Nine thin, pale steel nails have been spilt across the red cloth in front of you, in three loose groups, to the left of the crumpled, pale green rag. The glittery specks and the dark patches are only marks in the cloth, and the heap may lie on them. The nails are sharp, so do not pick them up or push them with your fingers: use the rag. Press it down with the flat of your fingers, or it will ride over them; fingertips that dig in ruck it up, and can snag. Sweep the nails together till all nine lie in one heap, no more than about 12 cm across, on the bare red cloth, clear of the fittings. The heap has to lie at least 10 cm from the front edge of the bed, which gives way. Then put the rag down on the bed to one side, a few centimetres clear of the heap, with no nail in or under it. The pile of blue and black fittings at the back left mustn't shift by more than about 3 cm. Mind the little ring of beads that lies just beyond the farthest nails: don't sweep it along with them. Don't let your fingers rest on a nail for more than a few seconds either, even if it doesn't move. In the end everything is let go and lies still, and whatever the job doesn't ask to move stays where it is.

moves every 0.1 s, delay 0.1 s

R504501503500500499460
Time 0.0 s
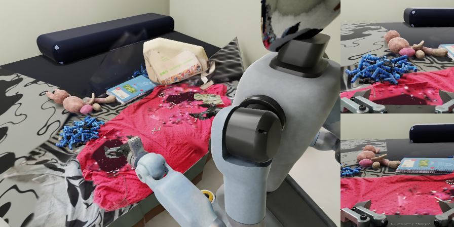C536 R531659478420526554557504582103e663636381 L440661423440528575578499563103e547654302

R507502506499501499460
R517504515498502497460e519492521
R524506521497503495465e524489527
R533507529497503492477
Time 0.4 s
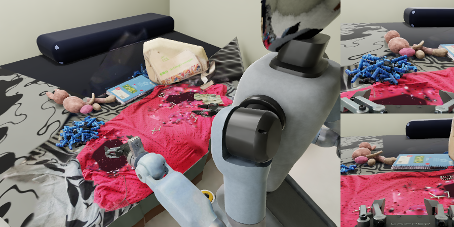C536 R539661485423532555559504580046e667634387 L440661423440528575578499563103e547654302

R539508534495504492488
R543508539496505492500
R544509538496505492500e515489520
R540510534496504492500e516488522
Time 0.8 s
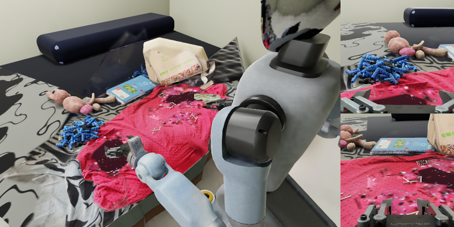C536 R553664497430543557564503577038e672631393 L440661423440528575578499563103e547654302

R535509530497504492500
R527507524497503494500
R521505519498502496500e512489518
R514503514499502498500e513487517
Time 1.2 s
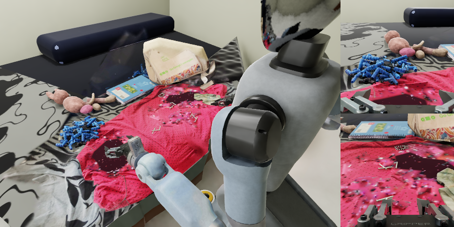C536 R565666508436551558567501574038e676628399 L440661423440528575578499563103e547654302

R510505508
R505504503
R503502501e503496504
Re503496504
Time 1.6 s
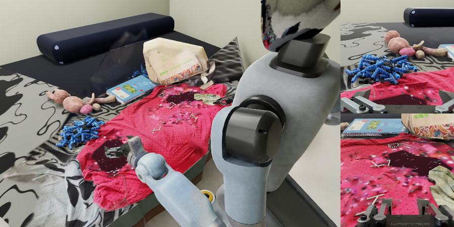C536 R567667510437552558568501573038e679625403 L440661423440528575578499563103e547654302

hold
hold
hold
R500502504
R499503508500498500500
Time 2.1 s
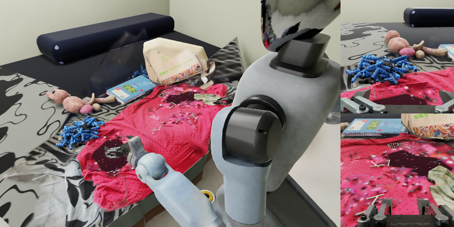C536 R567668510437552558568500573038e680624405 L440661423440528575578499563103e547654302

R497505520502496500500e506493527
R497508531504496501500e504493534
R497514542505495501500
R496518549505494502500
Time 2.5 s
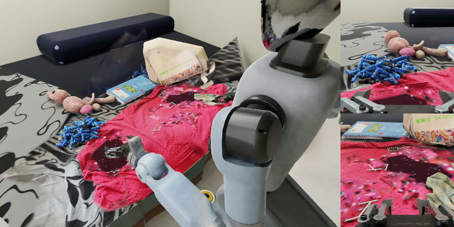C536 R565670521432548555562498578038e680623417 L440661423440528575578499563103e547654302

R496518557506494502500
R496520559505494501500
R492519559504496500500
R488518557504497501500
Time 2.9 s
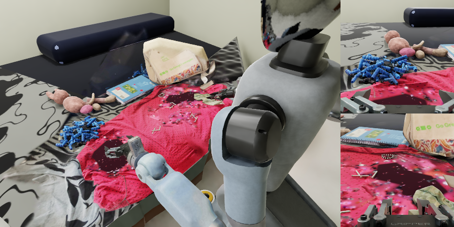C536 R561676543426542552555493583038e673626434 L440661423440528575578499563103e547654302

R484514547503497501500
R484513542
R484508532
R485505525501500500500
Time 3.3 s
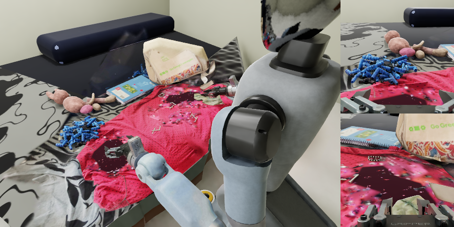C536 R553681561424539551552491585038e661630448 L440661423440528575578499563103e547654302

R490504516
R494503510
R497502505
R498500501
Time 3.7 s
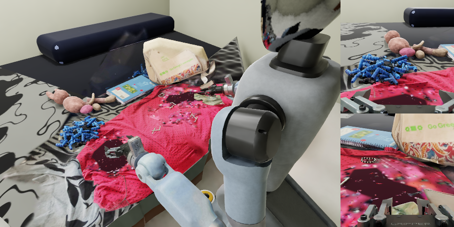C536 R551682564424539551552491585038e656631452 L440661423440528575578499563103e547654302

hold
hold
R499505500
R499511500
R500519500
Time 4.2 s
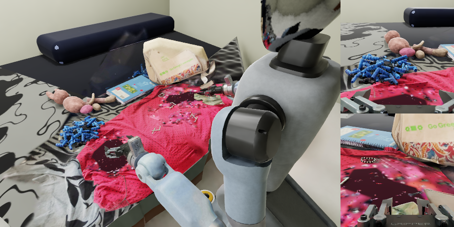C536 R551685564424539551552491585038e655632452 L440661423440528575578499563103e547654302

R501523500
R501519500
R501514501
R502511500499500499484
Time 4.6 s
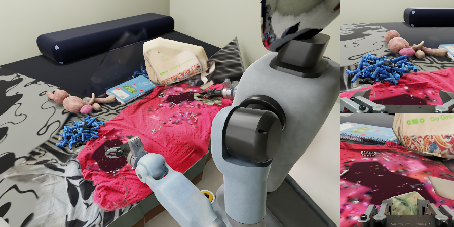C536 R550689565423537551552491585036e653634452 L440661423440528575578499563103e547654302

R503510499499500499484
R504509498499501499488
R504510498499501498491
R503509498499500498492
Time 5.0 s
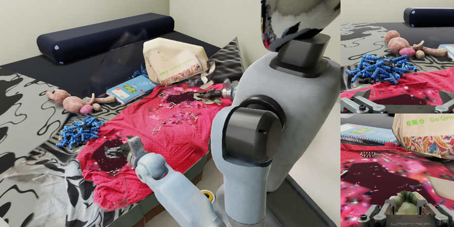C536 R550689565423537552552491585031e652634452 L440661423440528575578499563103e547654302

R503509497498500498492
R503509498
R503509498
R504509497
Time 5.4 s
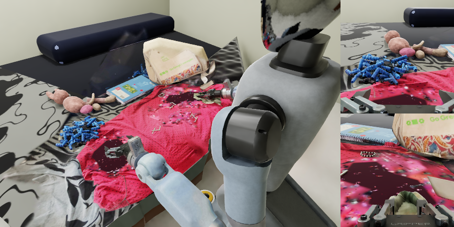C536 R550689565423537552552491585031e652634452 L440661423440528575578499563103e547654302

R504509497
R503509497
R503509497
R503509497
R503509497
R503509497
R503509497
R503509497
R503509497
R503509497
R498509497
R493509496
R479510496498497497490
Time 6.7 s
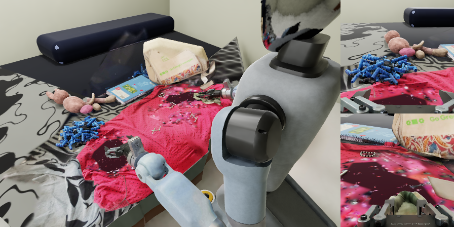C536 R548689566423538551552490585031e649635454 L440661423440528575578499563103e547654302

R467511496498495497490
R459512498498494498490
R456512500498494498490
R455511502499493499490
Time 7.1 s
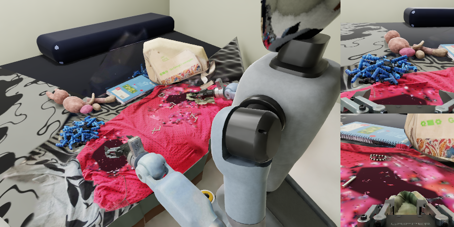C536 R533691566420540545545490589031e639636459 L440661423440528575578499563103e547654302

R454511502499493501490
R458511500499494501490
R461511496498495500490
R469511488498496500490
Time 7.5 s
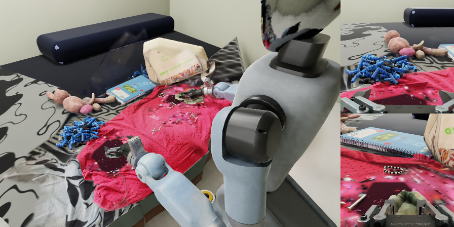C536 R514692567415537537537492593031e625636464 L440661423440528575578499563103e547654302

R475511481
R480511474
R481511466498499499490
R481511463497498499490
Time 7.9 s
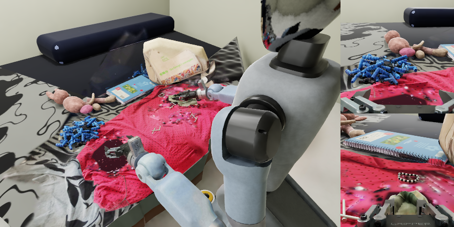C536 R505692559414537537536493593031e621638463 L440661423440528575578499563103e547654302

R482511464496498499490
R482511465496498498490
R482511464496497498490
R482511463497496498490
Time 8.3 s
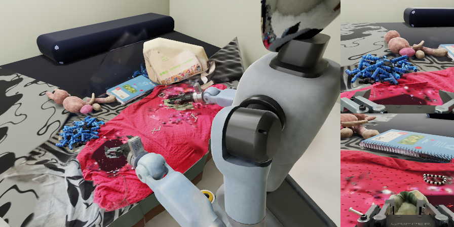C536 R497693548414538533535496594031e621642458 L440661423440528575578499563103e547654302

R484511465497496498490
R484510464497496498490
R484510464498497498490
R484510463498498499490
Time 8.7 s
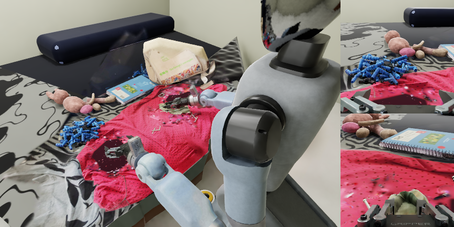C536 R489694535413540529531498595031e621644454 L440661423440528575578499563103e547654302

R485510462498498499490
R486509463498497499490
R486509463499497499490
R486509463499497499490
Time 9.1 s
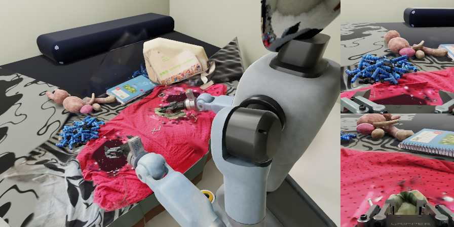C536 R484694524412539528529499596031e620647450 L440661423440528575578499563103e547654302

R485509462498495500490
R486508463498493500490
R487508463498491500490
R487508463498489501490
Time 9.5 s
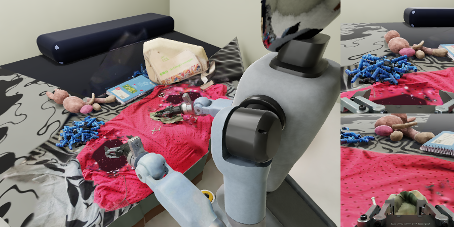C536 R476694509409537517519501598031e619648448 L440661423440528575578499563103e547654302

R488508464499487501490
R490508465499486500490
R492508465499485499490
R494508466499484499490
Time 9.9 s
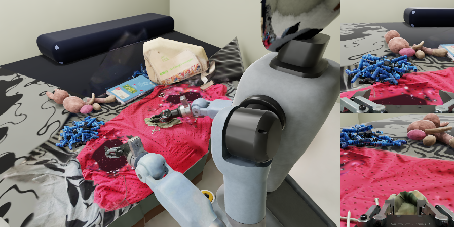C536 R471694497406535500501502600031e617647450 L440661423440528575578499563103e547654302

R495507466499484499490
R498507467500484499490
R500507465500483499490
R502508466500483499490
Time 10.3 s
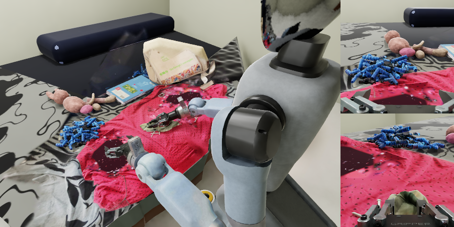C536 R469693483409533477476503597031e612645454 L440661423440528575578499563103e547654302

R503507467500484499490
R505507466500485498490
R507507466500485498490
R507507472500487498490
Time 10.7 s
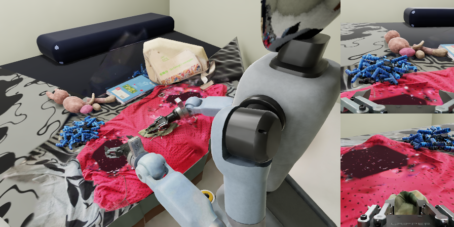C536 R470693469416533457455503589031e608643457 L440661423440528575578499563103e547654302

R507507478501489498490
R507507485501493499490
R505507490500496499490
R504507494500497498490
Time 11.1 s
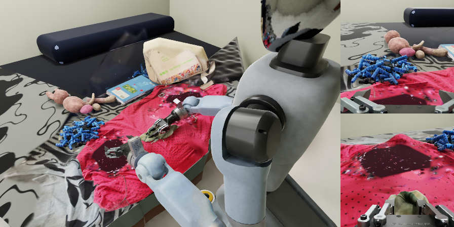C536 R472693464421533449446502584031e605642459 L440661423440528575578499563103e547654302

R503506496
R503506497
R503506497
R503506497
R503506497
R503506497
R503506497
R503506497
R503506497
R503506497
R503506497
R503506497
R501502501
R499498504
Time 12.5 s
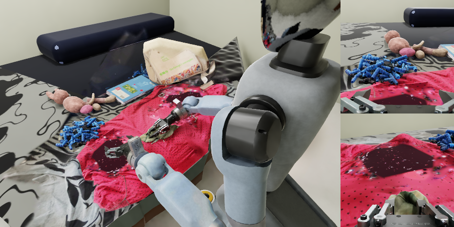C536 R472693463422534448445503584031e605641459 L440661423440528575578499563103e547654302

R497490512501501500490
R495482520
R496485529501502501490
R497491535501503502490
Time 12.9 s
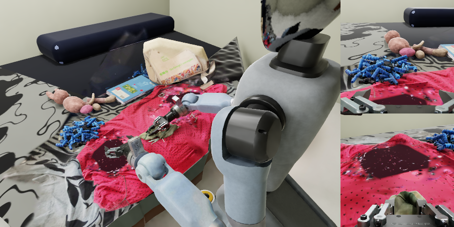C536 R471690469422535448446503584031e603639462 L440661423440528575578499563103e547654302

R506504543500506501490
R511509550500507500490
R516507555501508498490
R518502558502509498490
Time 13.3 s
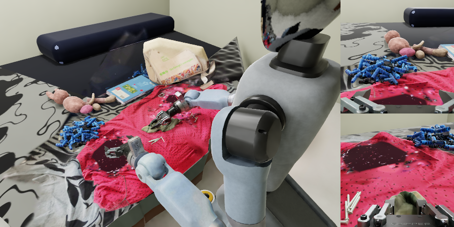C536 R475693487418536455453503588031e601636465 L440661423440528575578499563103e547654302

R522499558502510497490
R524499558502510497490
R526498558502511498490
R528498557501511498490
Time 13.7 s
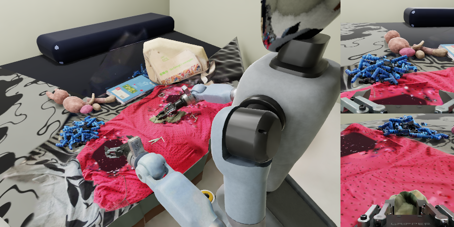C536 R487694513414541470468503595031e606632470 L440661423440528575578499563103e547654302

R532497554501512499490
R534495553502513500490
R540496547502516501490
R542494542503518502490
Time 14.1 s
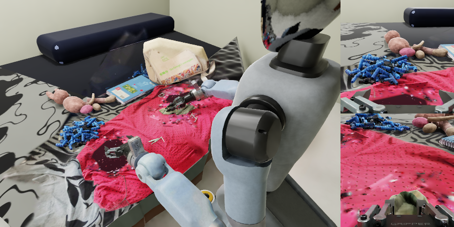C536 R502693534410542491490501600031e618632469 L440661423440528575578499563103e547654302

R545495529503518501490
R544494522503520501490
R543494511503520500490
R541494502503519500490
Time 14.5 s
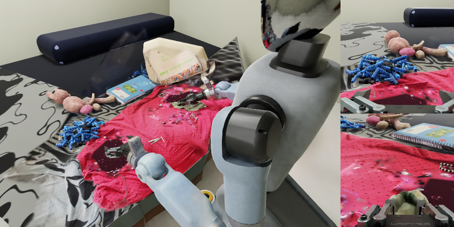C536 R519692544411542517518497598031e637634461 L440661423440528575578499563103e547654302

R539494494503519500490
R538495489502519501490
R535495482501519502490
R532495479501520502490
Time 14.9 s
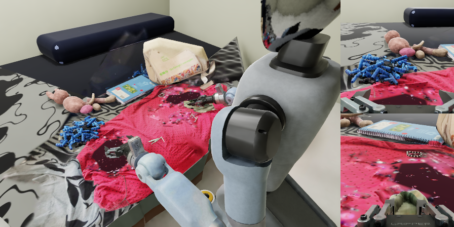C536 R537691543421541545547494588031e654637444 L440661423440528575578499563103e547654302

R528495472501520503490
R526496469500520503490e511514438
R521500468500518503490e503513442
R519503470500516503490
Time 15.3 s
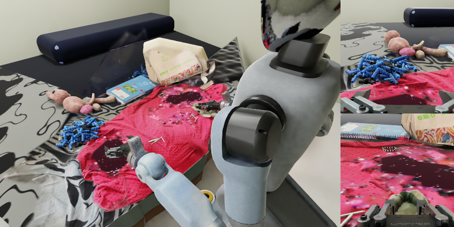C536 R548691532436537567571495570031e660642422 L440661423440528575578499563103e547654302

R515505474499513502490
R512507477499510501490
R507508483498506500490
R505509487498504500490
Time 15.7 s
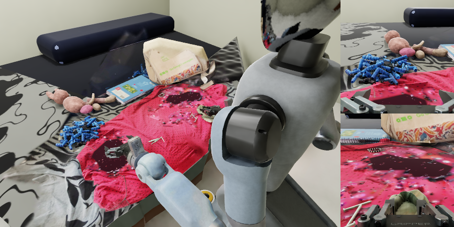C536 R552690525446535577581497558031e659644409 L440661423440528575578499563103e547654302

R504509492
R502509494
R502509495
R502509495
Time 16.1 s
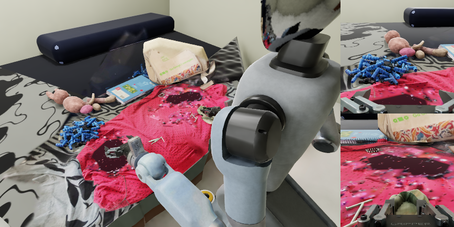C536 R552690524448534578582497557031e658645406 L440661423440528575578499563103e547654302

R502509495
R502509495
R502509495
R502509495
R502509495
R502509495
R502509495
R502509495
R502509495
R498509492
R494510489
R482511484497499500490
R473512481496498500490
R469512480496497500490
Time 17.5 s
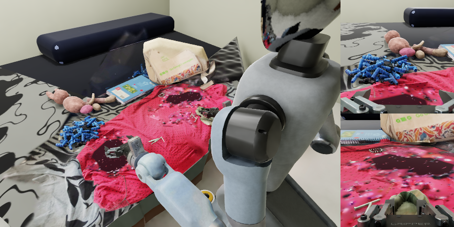C536 R546691520447535578582498557031e655646406 L440661423440528575578499563103e547654302

R470512481497497500490
R470511481498496500490
R469511481498495499490e493504512
R469511481498494498490e494503516
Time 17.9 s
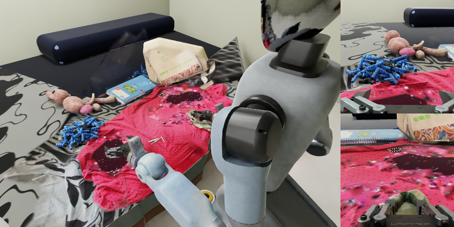C536 R534691514443535575579499561031e650649407 L440661423440528575578499563103e547654302

R469511481498494498490
R471511481498493497490
R471511480498493497490
R470511478498492497490
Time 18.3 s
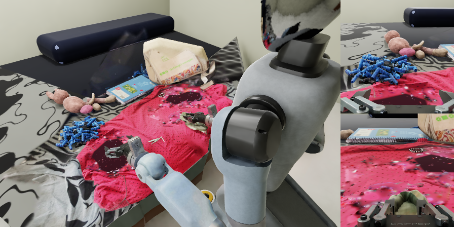C536 R520692507437536569573497569031e646651413 L440661423440528575578499563103e547654302

R470512475497491497490e493502514
R473512478498491497490e495501516
R474511478498491497490
R474511477497491498490
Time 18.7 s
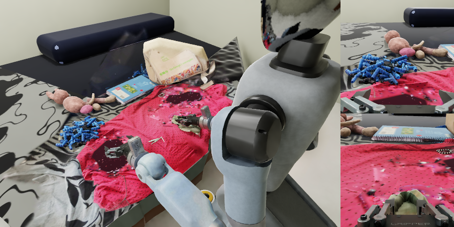C536 R509693500430538561565497576031e643651418 L440661423440528575578499563103e547654302

R475511476496490498490
R476511475496489498490
R476511474496489499490
R478511473497490500490
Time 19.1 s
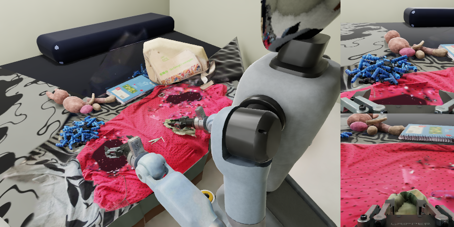C536 R496693490421539547551500586031e640652422 L440661423440528575578499563103e547654302

R479511472497489500490
R480510470497488499490
R482510471497489499490
R483510469497488500490
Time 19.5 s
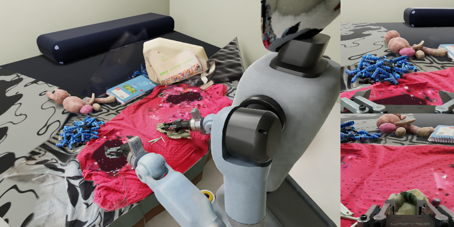C536 R487693479414538533537503593031e638652427 L440661423440528575578499563103e547654302

R484509469498488500490
R488509474499490499490
R490509476499491499490
R495509484499493498490
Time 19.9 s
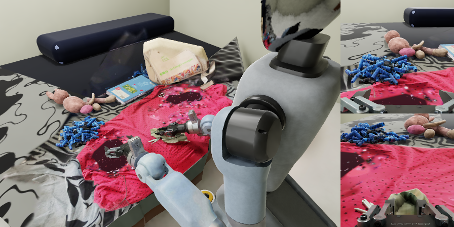C536 R482693471409537521525504597031e636652429 L440661423440528575578499563103e547654302

R499509489499496498490
R502505498
R504501502
R505494514
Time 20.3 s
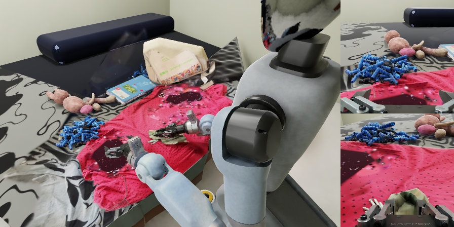C536 R481693469409538518521505598031e636651432 L440661423440528575578499563103e547654302

R504487525
R501482542502500500490
R498480549
R495487551503500500495
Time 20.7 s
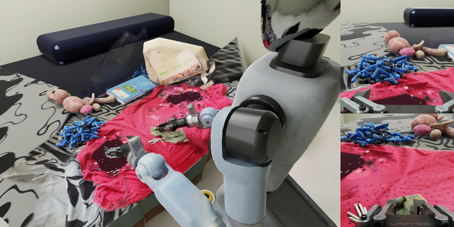C536 R482688484409539517519503598021e633649439 L440661423440528575578499563103e547654302

R491494544
R485504535
R481511529501501502500
R478515518
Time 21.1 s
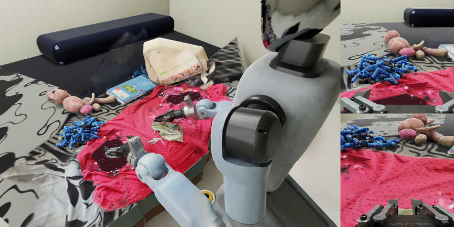C536 R477690496409538517519502598021e627648445 L440661423440528575578499563103e547654302

R479516512499501502500
R484509508
R490506506
R495500504
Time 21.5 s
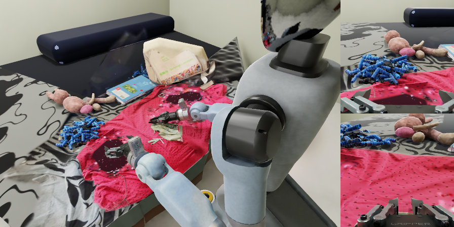C536 R470695499409537518520503598021e619649446 L440661423440528575578499563103e547654302

R497497502
R498497501
R498496501
R498496501
R498496501
R499497501
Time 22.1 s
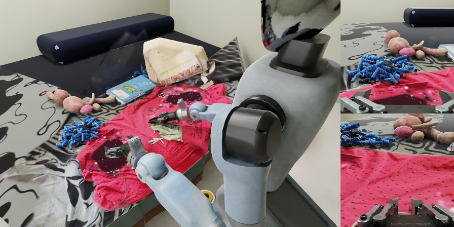C536 R470695500409537518520503598021e618649447 L440661423440528575578499563103e547654302

R499498500
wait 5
R500496500500501500500
R500492500500503500500
R501484500500506500517
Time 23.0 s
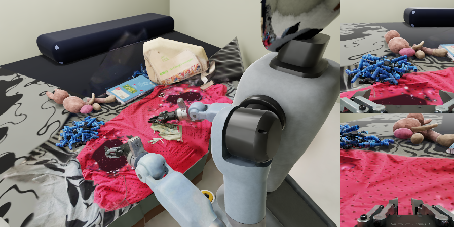C536 R470692500409537521524503597024e618650445 L440661423440528575578499563103e547654302

R501479499500509499517
R502474496500510500511
R503474493499510500500
R510485489499510500500
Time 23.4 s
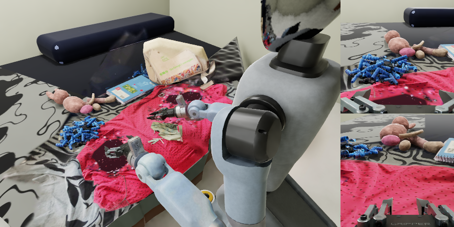C536 R471683499414538535538503592037e620652438 L440661423440528575578499563103e547654302

R514491485500509500500
R519504481499510499500
R520507481499511500500
R518510481499509499500e512503482
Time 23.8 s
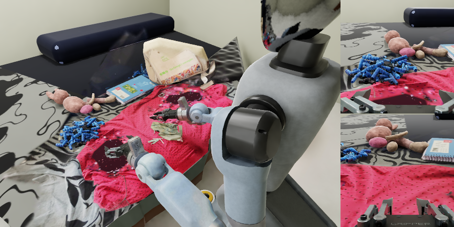C536 R477683494420538546551503586037e623655430 L440661423440528575578499563103e547654302

R515508485499508499500e511500491
R509504489500505500500
R505504491499502500500
R503503496
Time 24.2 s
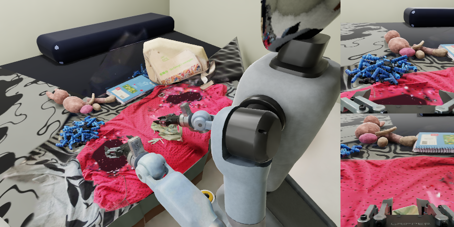C536 R481685489424539552558503582037e625655425 L440661423440528575578499563103e547654302

R501502499e502499505
R501502499e502499506
hold
hold
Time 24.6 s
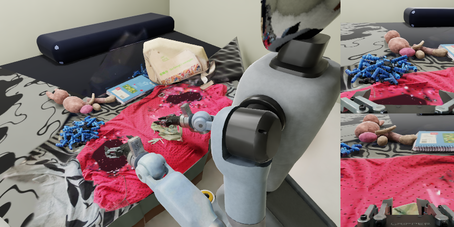C536 R482686489424539552558503582037e626655425 L440661423440528575578499563103e547654302

hold
R501505500
R501509500500501500500
R501515500
R501519499500502499500e499499506
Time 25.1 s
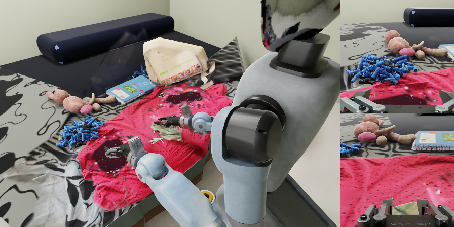C536 R482689489425539553559503581037e626655426 L440661423440528575578499563103e547654302

R502522500e499498508
R501520500500501499500
R501515502
R501512500
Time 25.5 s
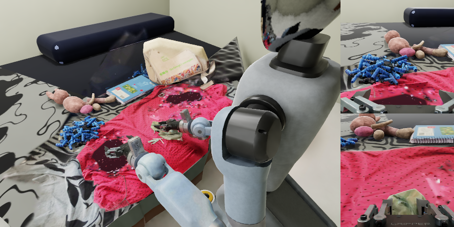C536 R481693489426538555560503580037e625655427 L440661423440528575578499563103e547654302

R502511500499501499484
R503510499499501498484e501498506
R504510499499500498489e502498507
R503510498500499498492
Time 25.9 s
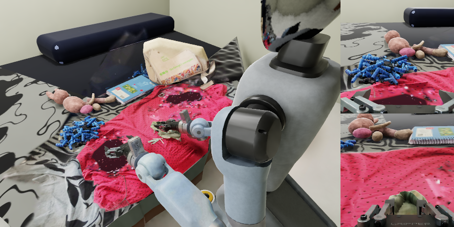C536 R481693490426538555561503579031e625655427 L440661423440528575578499563103e547654302

R503510498499500498492
R504510498499500498492
R504510498
R503510498
R503510498
R504510498
R504510498
R503510498
R503510498
R504510498
R504510498
R503510498
R503510498
R504510498
R504510498
R505505500
R507500503
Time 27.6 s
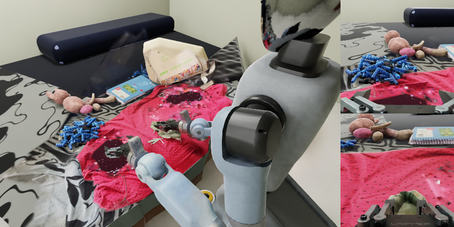C536 R481693490426538555561503579031e626655429 L440661423440528575578499563103e547654302

R509495508500498497490
R509489513500497498490
R507487522501492499490
R503487528502487500490
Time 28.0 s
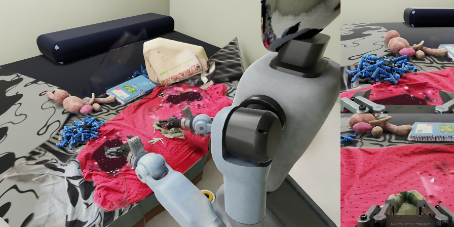C536 R485692495422541547552502585031e630650437 L440661423440528575578499563103e547654302

R506488539503484499490
R506491542502481499490
R505493542502481499490
R501496537501481500490
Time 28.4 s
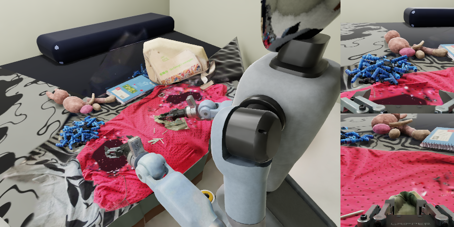C536 R486689507413542526529500596031e632643452 L440661423440528575578499563103e547654302

R493502524500480501490
R489508519500481500490
R485511511500482500494
R483510509500483501500
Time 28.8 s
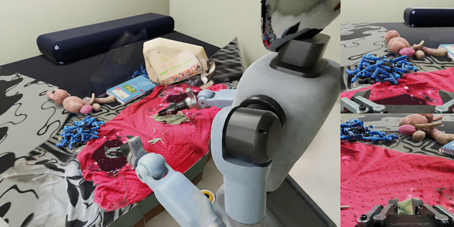C536 R481691511408540497498501600021e623636465 L440661423440528575578499563103e547654302

R483510504500487502500
R484509503500492502500
R489507501500495501500
R493504502501497500500
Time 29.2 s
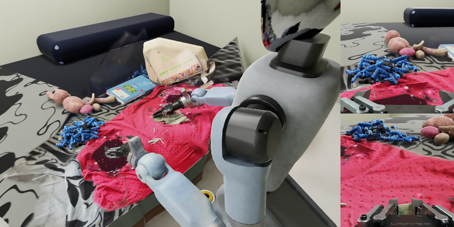C536 R474695510409537482482502598021e608633469 L440661423440528575578499563103e547654302

R497501503
R499500503
R500500502
hold
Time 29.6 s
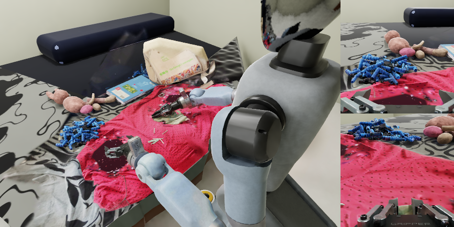C536 R474695511409538482481502598021e605633469 L440661423440528575578499563103e547654302

hold
hold
hold
hold
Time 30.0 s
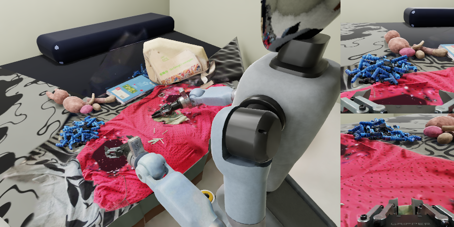C536 R474695511409538482481501598021e606633469 L440661423440528575578499563103e547654302

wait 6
R500495500500502500500
R500491500500503500500
R500481497499506500517
R499473497499509500517
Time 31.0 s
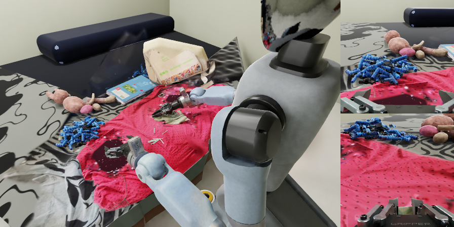C536 R475692513409540490490502599031e612633469 L440661423440528575578499563103e547654302

R504473493500507500511
R509479491501506501500
R514490492500507500500
R516499491499507500500
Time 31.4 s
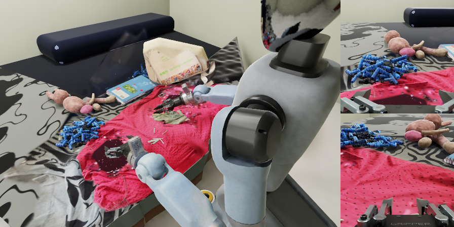C536 R480686512409541501502501600038e623635466 L440661423440528575578499563103e547654302

R512500492500504501500
R508501494500502500500
R502498497
R499497498
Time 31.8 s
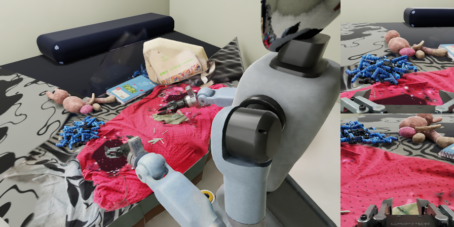C536 R483687511409542504505500600038e628635464 L440661423440528575578499563103e547654302

R499497499
R499498499
R499498499
R499498499
R499498499
R499499498
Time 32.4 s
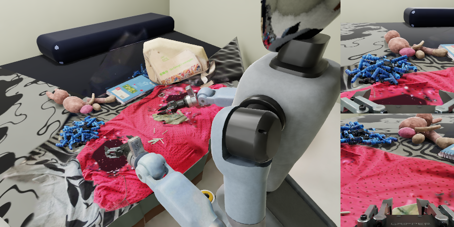C536 R483687511409541504505500600038e628635464 L440661423440528575578499563103e547654302

hold
hold
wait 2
R500503501500501500500
R501507501500502500500
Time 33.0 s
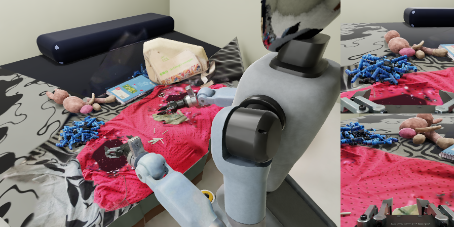C536 R483687510409541505505501600038e628636463 L440661423440528575578499563103e547654302

R502513502500504500500
R503519504500505500500
R503520503500504499500
R503520504500504499500
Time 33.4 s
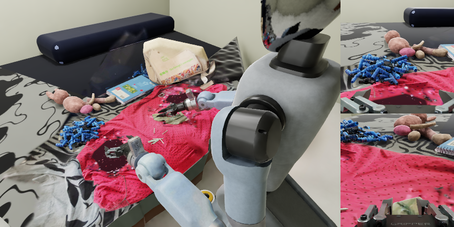C536 R483693511409541510511501599038e628638461 L440661423440528575578499563103e547654302

R502514503501503500500
R502511501500502499500
R503509501500501499484
R503508501500501499484
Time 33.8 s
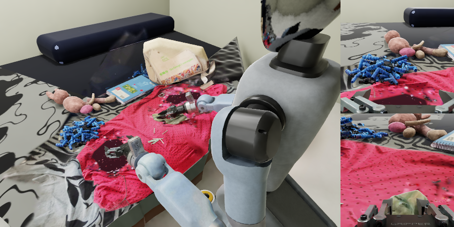C536 R483695512409539513514501599034e627639460 L440661423440528575578499563103e547654302

R504508500500501498489
R504508500500500498491
R504508500500500498492
R504508500500500498492
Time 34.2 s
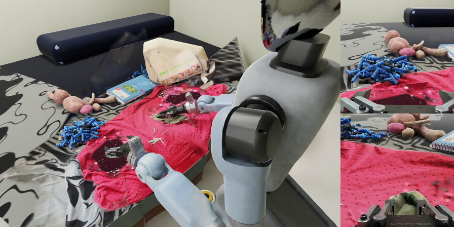C536 R483695512409539513515500599031e627639460 L440661423440528575578499563103e547654302

R504508500
R504507500
R504507500
R504507500
R504507500
R504507500
R504507500
R504507500
R504507500
R504507500
R504507500
R504507500
R504507500
R505506496500499498490
R507504492500498498490
R511504480499495498490
R513503470499492498490
R513505464499491499490
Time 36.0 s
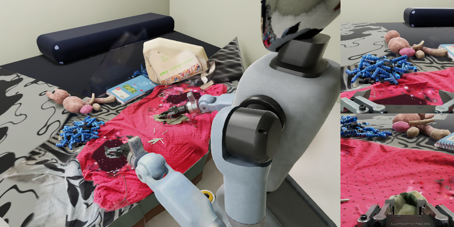C536 R486694507409541508509500600031e631638460 L440661423440528575578499563103e547654302

R513507461499491499490
R511508463499493499490
R509508466499495499490
R505507468499497499490
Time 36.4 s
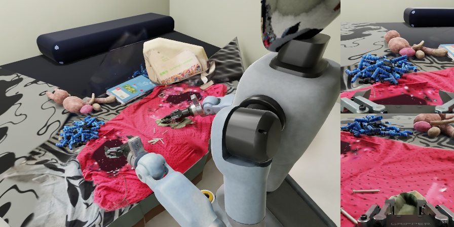C536 R490694494408540500500500600031e637637458 L440661423440528575578499563103e547654302

R503507469
R502507468498499499490
R501507468
R501507467498499500490
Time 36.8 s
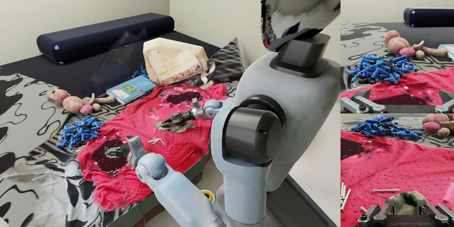C536 R489694486408539500501501600031e640638455 L440661423440528575578499563103e547654302

R501507467
R501507468497499499490
R501506469497499499490
R502506475
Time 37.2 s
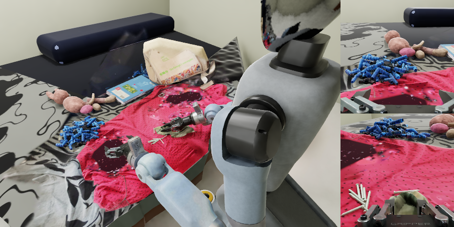C536 R489694477407538500501503600031e642640452 L440661423440528575578499563103e547654302

R502506481e503505491
R504502492e503502494
R506498500499501498490
R507497513500505498490
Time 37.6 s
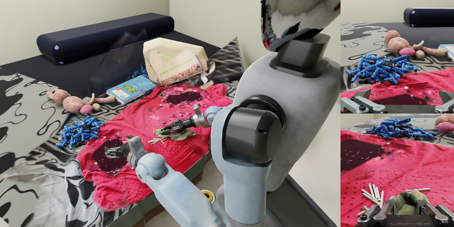C536 R490694473408539499501504600031e643641449 L440661423440528575578499563103e547654302

R507495523501509499490
R502500533502514499490
R497503537502517499490
R492505534501518500490
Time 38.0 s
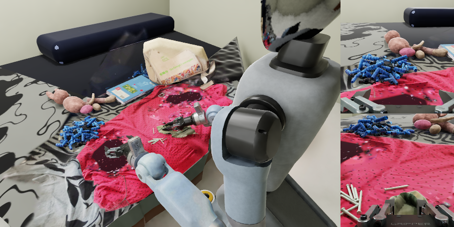C536 R490694485410540517520502598031e642643446 L440661423440528575578499563103e547654302

R491507534501518500490
R491508527501515499490
R492508523500513498490
R496508516500509498490
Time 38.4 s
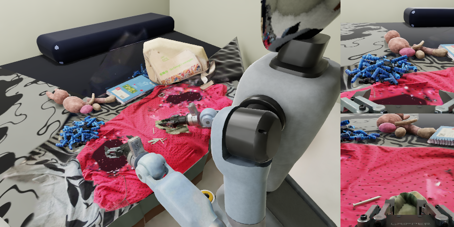C536 R485694496416539538542501591031e635648441 L440661423440528575578499563103e547654302

R499507511500505499490
R502507507500503499490
R503507505
R504507504
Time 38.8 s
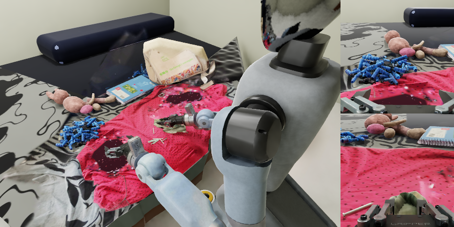C536 R484694497417539541545501590031e632650439 L440661423440528575578499563103e547654302

R504507503
R504507503
R504507503
R504507503
R504507503
R504507503
R504507503
R504507503
R504507503
R504507503
R501507500499500498490
R499507497499499499490
R494507490499498500490
R490507483498497500490
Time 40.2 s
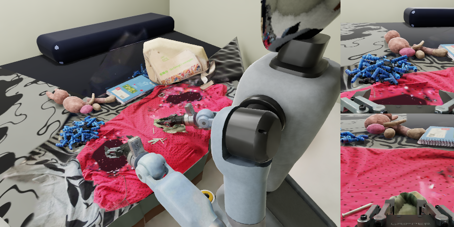C536 R483694497417538541544501590031e631650440 L440661423440528575578499563103e547654302

R488507478498492500490
R489507478498489500490
R492507480499485500490
R492507477499482500490
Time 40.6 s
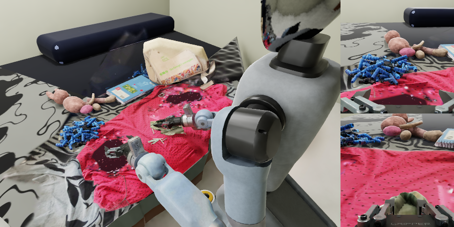C536 R478694489411536526529503596031e630649443 L440661423440528575578499563103e547654302

R495507481499482499490
R496507480499483499490
R498507484499486499490
R499507486499488499490
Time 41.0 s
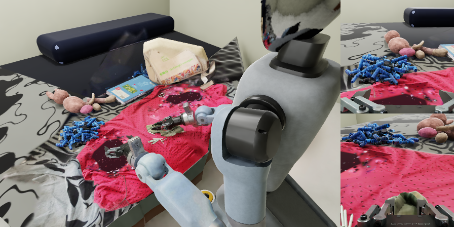C536 R475694482407536504506504600031e629645450 L440661423440528575578499563103e547654302

R501507490500492499490
R502507493500496499490
R502504497
R502500500
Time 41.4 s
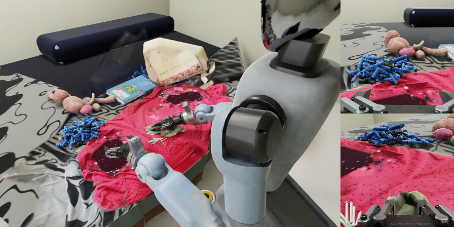C536 R475694480406535497498503600031e628644453 L440661423440528575578499563103e547654302

R501498509
R500495518500501499490
R499497530501503499490
R498500536502503500490
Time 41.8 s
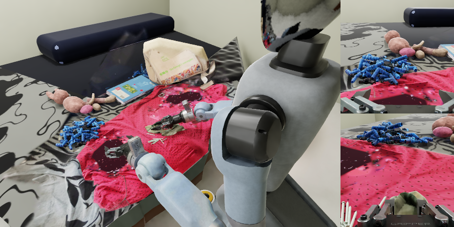C536 R475693485407537497499504600031e626643455 L440661423440528575578499563103e547654302

R497502538501503500490
R498504538501503499490
R499504533501503499490
R500504528501503499490e489500502
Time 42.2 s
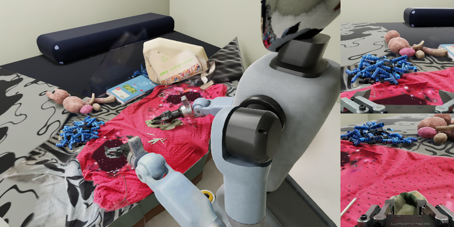C536 R474694498407537501502502600031e622641458 L440661423440528575578499563103e547654302

R500503519e492501500
R501503514
R502503509
R502503506
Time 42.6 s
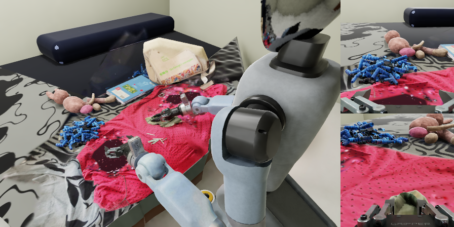C536 R474694503407537502503502600031e620641459 L440661423440528575578499563103e547654302

R502503504
R502502504
R502502504
R502502503
R502502503
R502502502
R501502502
R501502502
R501502502
R501502501
R501502501
R501502500
R501502500
R501502500
R501502500
R501502500
R501502500
R501502500
R499502498500499500490
R497502495500497500490
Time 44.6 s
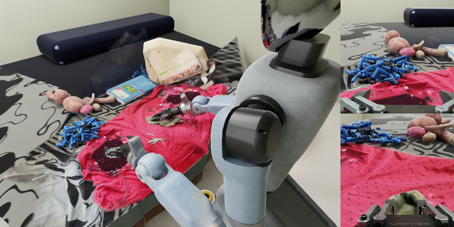C536 R474694504407537502503502600031e618641460 L440661423440528575578499563103e547654302

R492502488499492501490
R488502480499487502490
R484503473499483502490
R482504469499481501490
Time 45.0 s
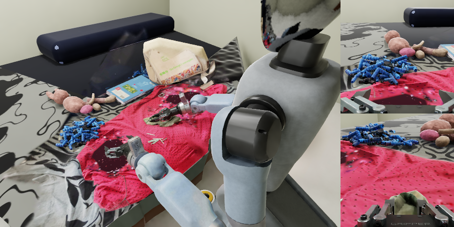C536 R470694498407534487486502599031e612639462 L440661423440528575578499563103e547654302

R484505470500482500490
R487507471500484500490
R491507473500487500490
R494507474500490499490
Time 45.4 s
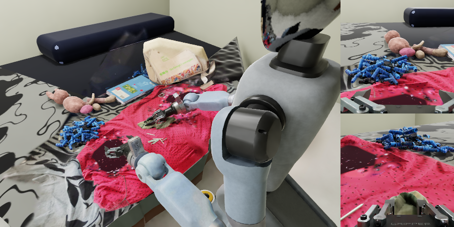C536 R464693489411532467465501594031e601636465 L440661423440528575578499563103e547654302

R502507473500493499490
R507507471500496498490
R511507469500497498490
R512507468500497498490
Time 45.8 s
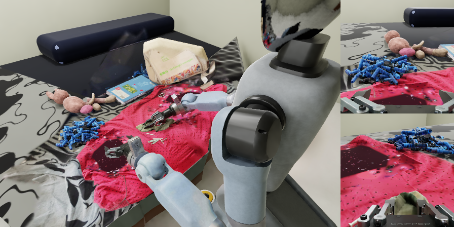C536 R465693481413533464462502592031e602637464 L440661423440528575578499563103e547654302

R512507468
R512507468
R512507468
R512507469499498498490
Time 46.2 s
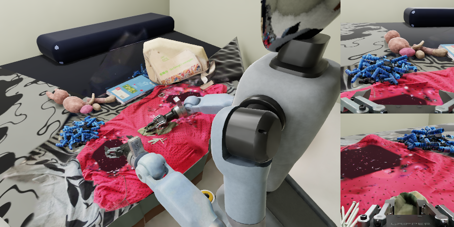C536 R468693474413533463462502592031e609639463 L440661423440528575578499563103e547654302

R511507474499498498490
R509506478
R505502488
R502498495
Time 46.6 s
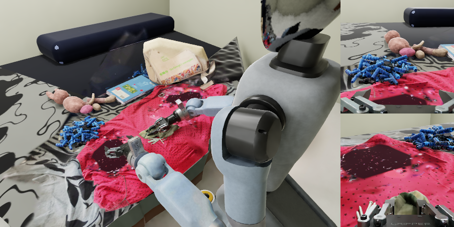C536 R470693469414534463461503592031e613640461 L440661423440528575578499563103e547654302

R498496506500501499490e498501498
R495495516500503500490e494501499
R494497527500505501490
R494499534500507501490
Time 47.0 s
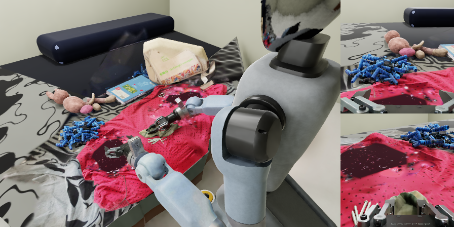C536 R470693475413535466465503593031e612640461 L440661423440528575578499563103e547654302

R497501537500509501490
R501502535500510501490
R503503529500509500490
R504503523500508499490
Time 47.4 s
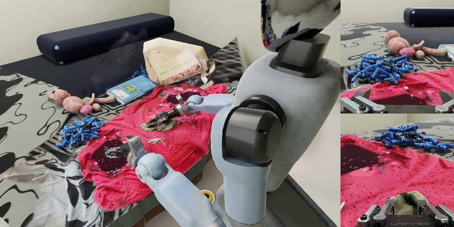C536 R469694490409534478477503597031e611640461 L440661423440528575578499563103e547654302

R503503515500506499490
R503502508500503500490
R502502502
R502502500
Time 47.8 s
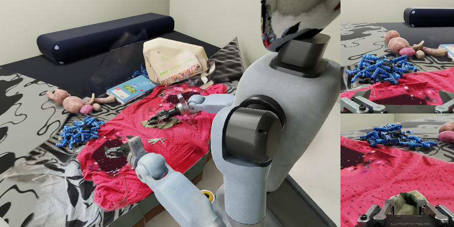C536 R470694494408535483483502598031e612640461 L440661423440528575578499563103e547654302

R502502500
R501502500
R501502499
R501502499
R501502499
R501502499
R501501499
R501501499
R501501499
R501501499
R501501499
R501501499500500499514
R501502499500500499513
R501501498500500500510
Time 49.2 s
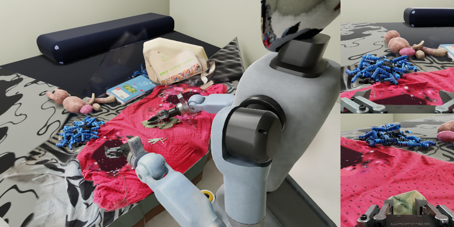C536 R470694495408535484484502599041e612640461 L440661423440528575578499563103e547654302

R501501496
R500501496
R500501496
R500501496
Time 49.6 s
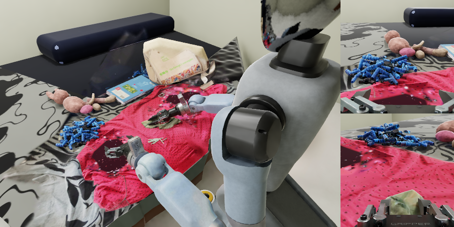C536 R470694495408535484484502599043e613640461 L440661423440528575578499563103e547654302

R500496497
R500491497500500498500
R500478497500501497500
R500464498501502497500
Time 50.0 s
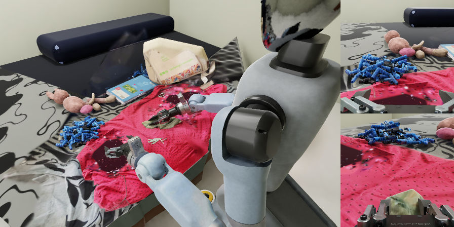C536 R472694494410540485485504599043e616639462 L440661423440528575578499563103e547654302

R503455495502503499540
R508453492502503499540
R520464484501502498540
R528469481501502498530
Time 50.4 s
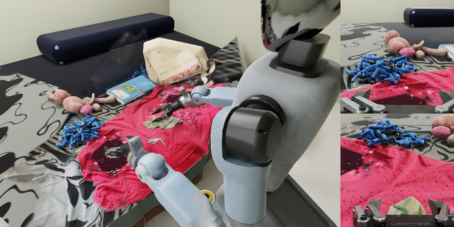C536 R478682492412547490491503600085e628637462 L440661423440528575578499563103e547654302

R539477476501503496518
R545477473502504496508
R546478471502504496500
R545479470502504496500
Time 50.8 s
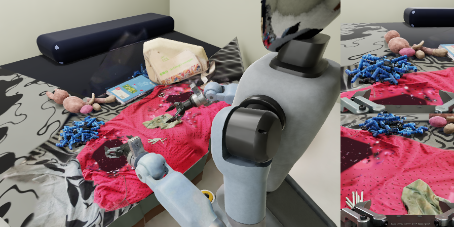C536 R501678482418557499500502600103e649630458 L440661423440528575578499563103e547654302

R539480474501503496500
R533481476501502497500e535472499
R525483483501502498500e528470505
R519486484501501499500
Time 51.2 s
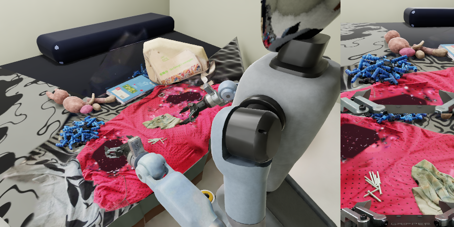C536 R515675475422562502504501600103e662623456 L440661423440528575578499563103e547654302

R511488490501501500500
R505489493e508481509
R500490497e503485511
R497492498
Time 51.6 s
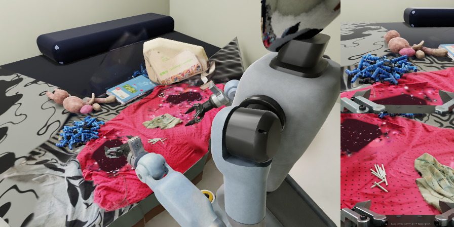C536 R520674473423564504505500600103e667616457 L440661423440528575578499563103e547654302

R494491498
R494492499
R495492499
R496494499
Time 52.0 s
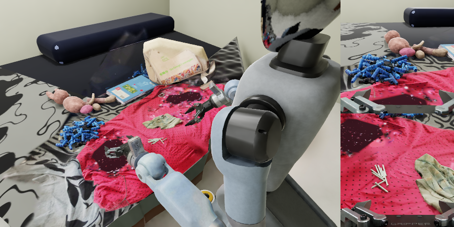C536 R519673472423563504505500600103e667615458 L440661423440528575578499563103e547654302

R498496500
R498497501
R499498501
hold
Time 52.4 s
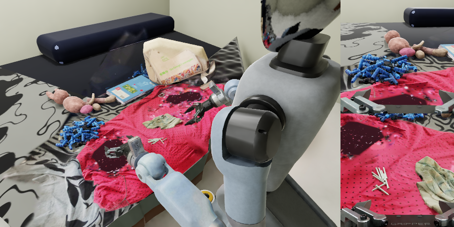C536 R519672472422563504505500600103e667615458 L440661423440528575578499563103e547654302

hold
hold
hold
hold
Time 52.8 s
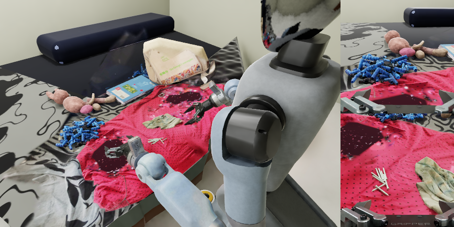C536 R519672472422563504505500600103e667615458 L440661423440528575578499563103e547654302

hold
hold
hold
hold
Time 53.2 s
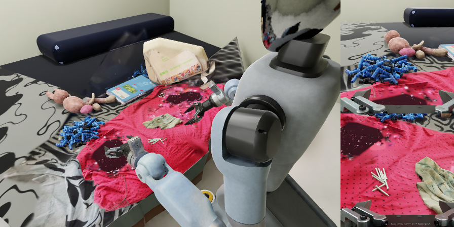C536 R519672472422563504505500600103e667615458 L440661423440528575578499563103e547654302

hold
hold
hold
hold
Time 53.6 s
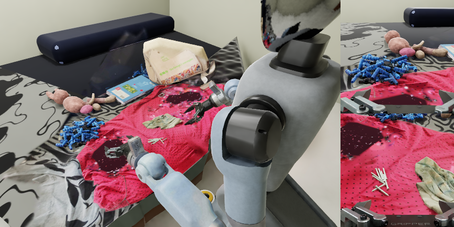C536 R519671472422563504505500600103e667615458 L440661423440528575578499563103e547654302

done
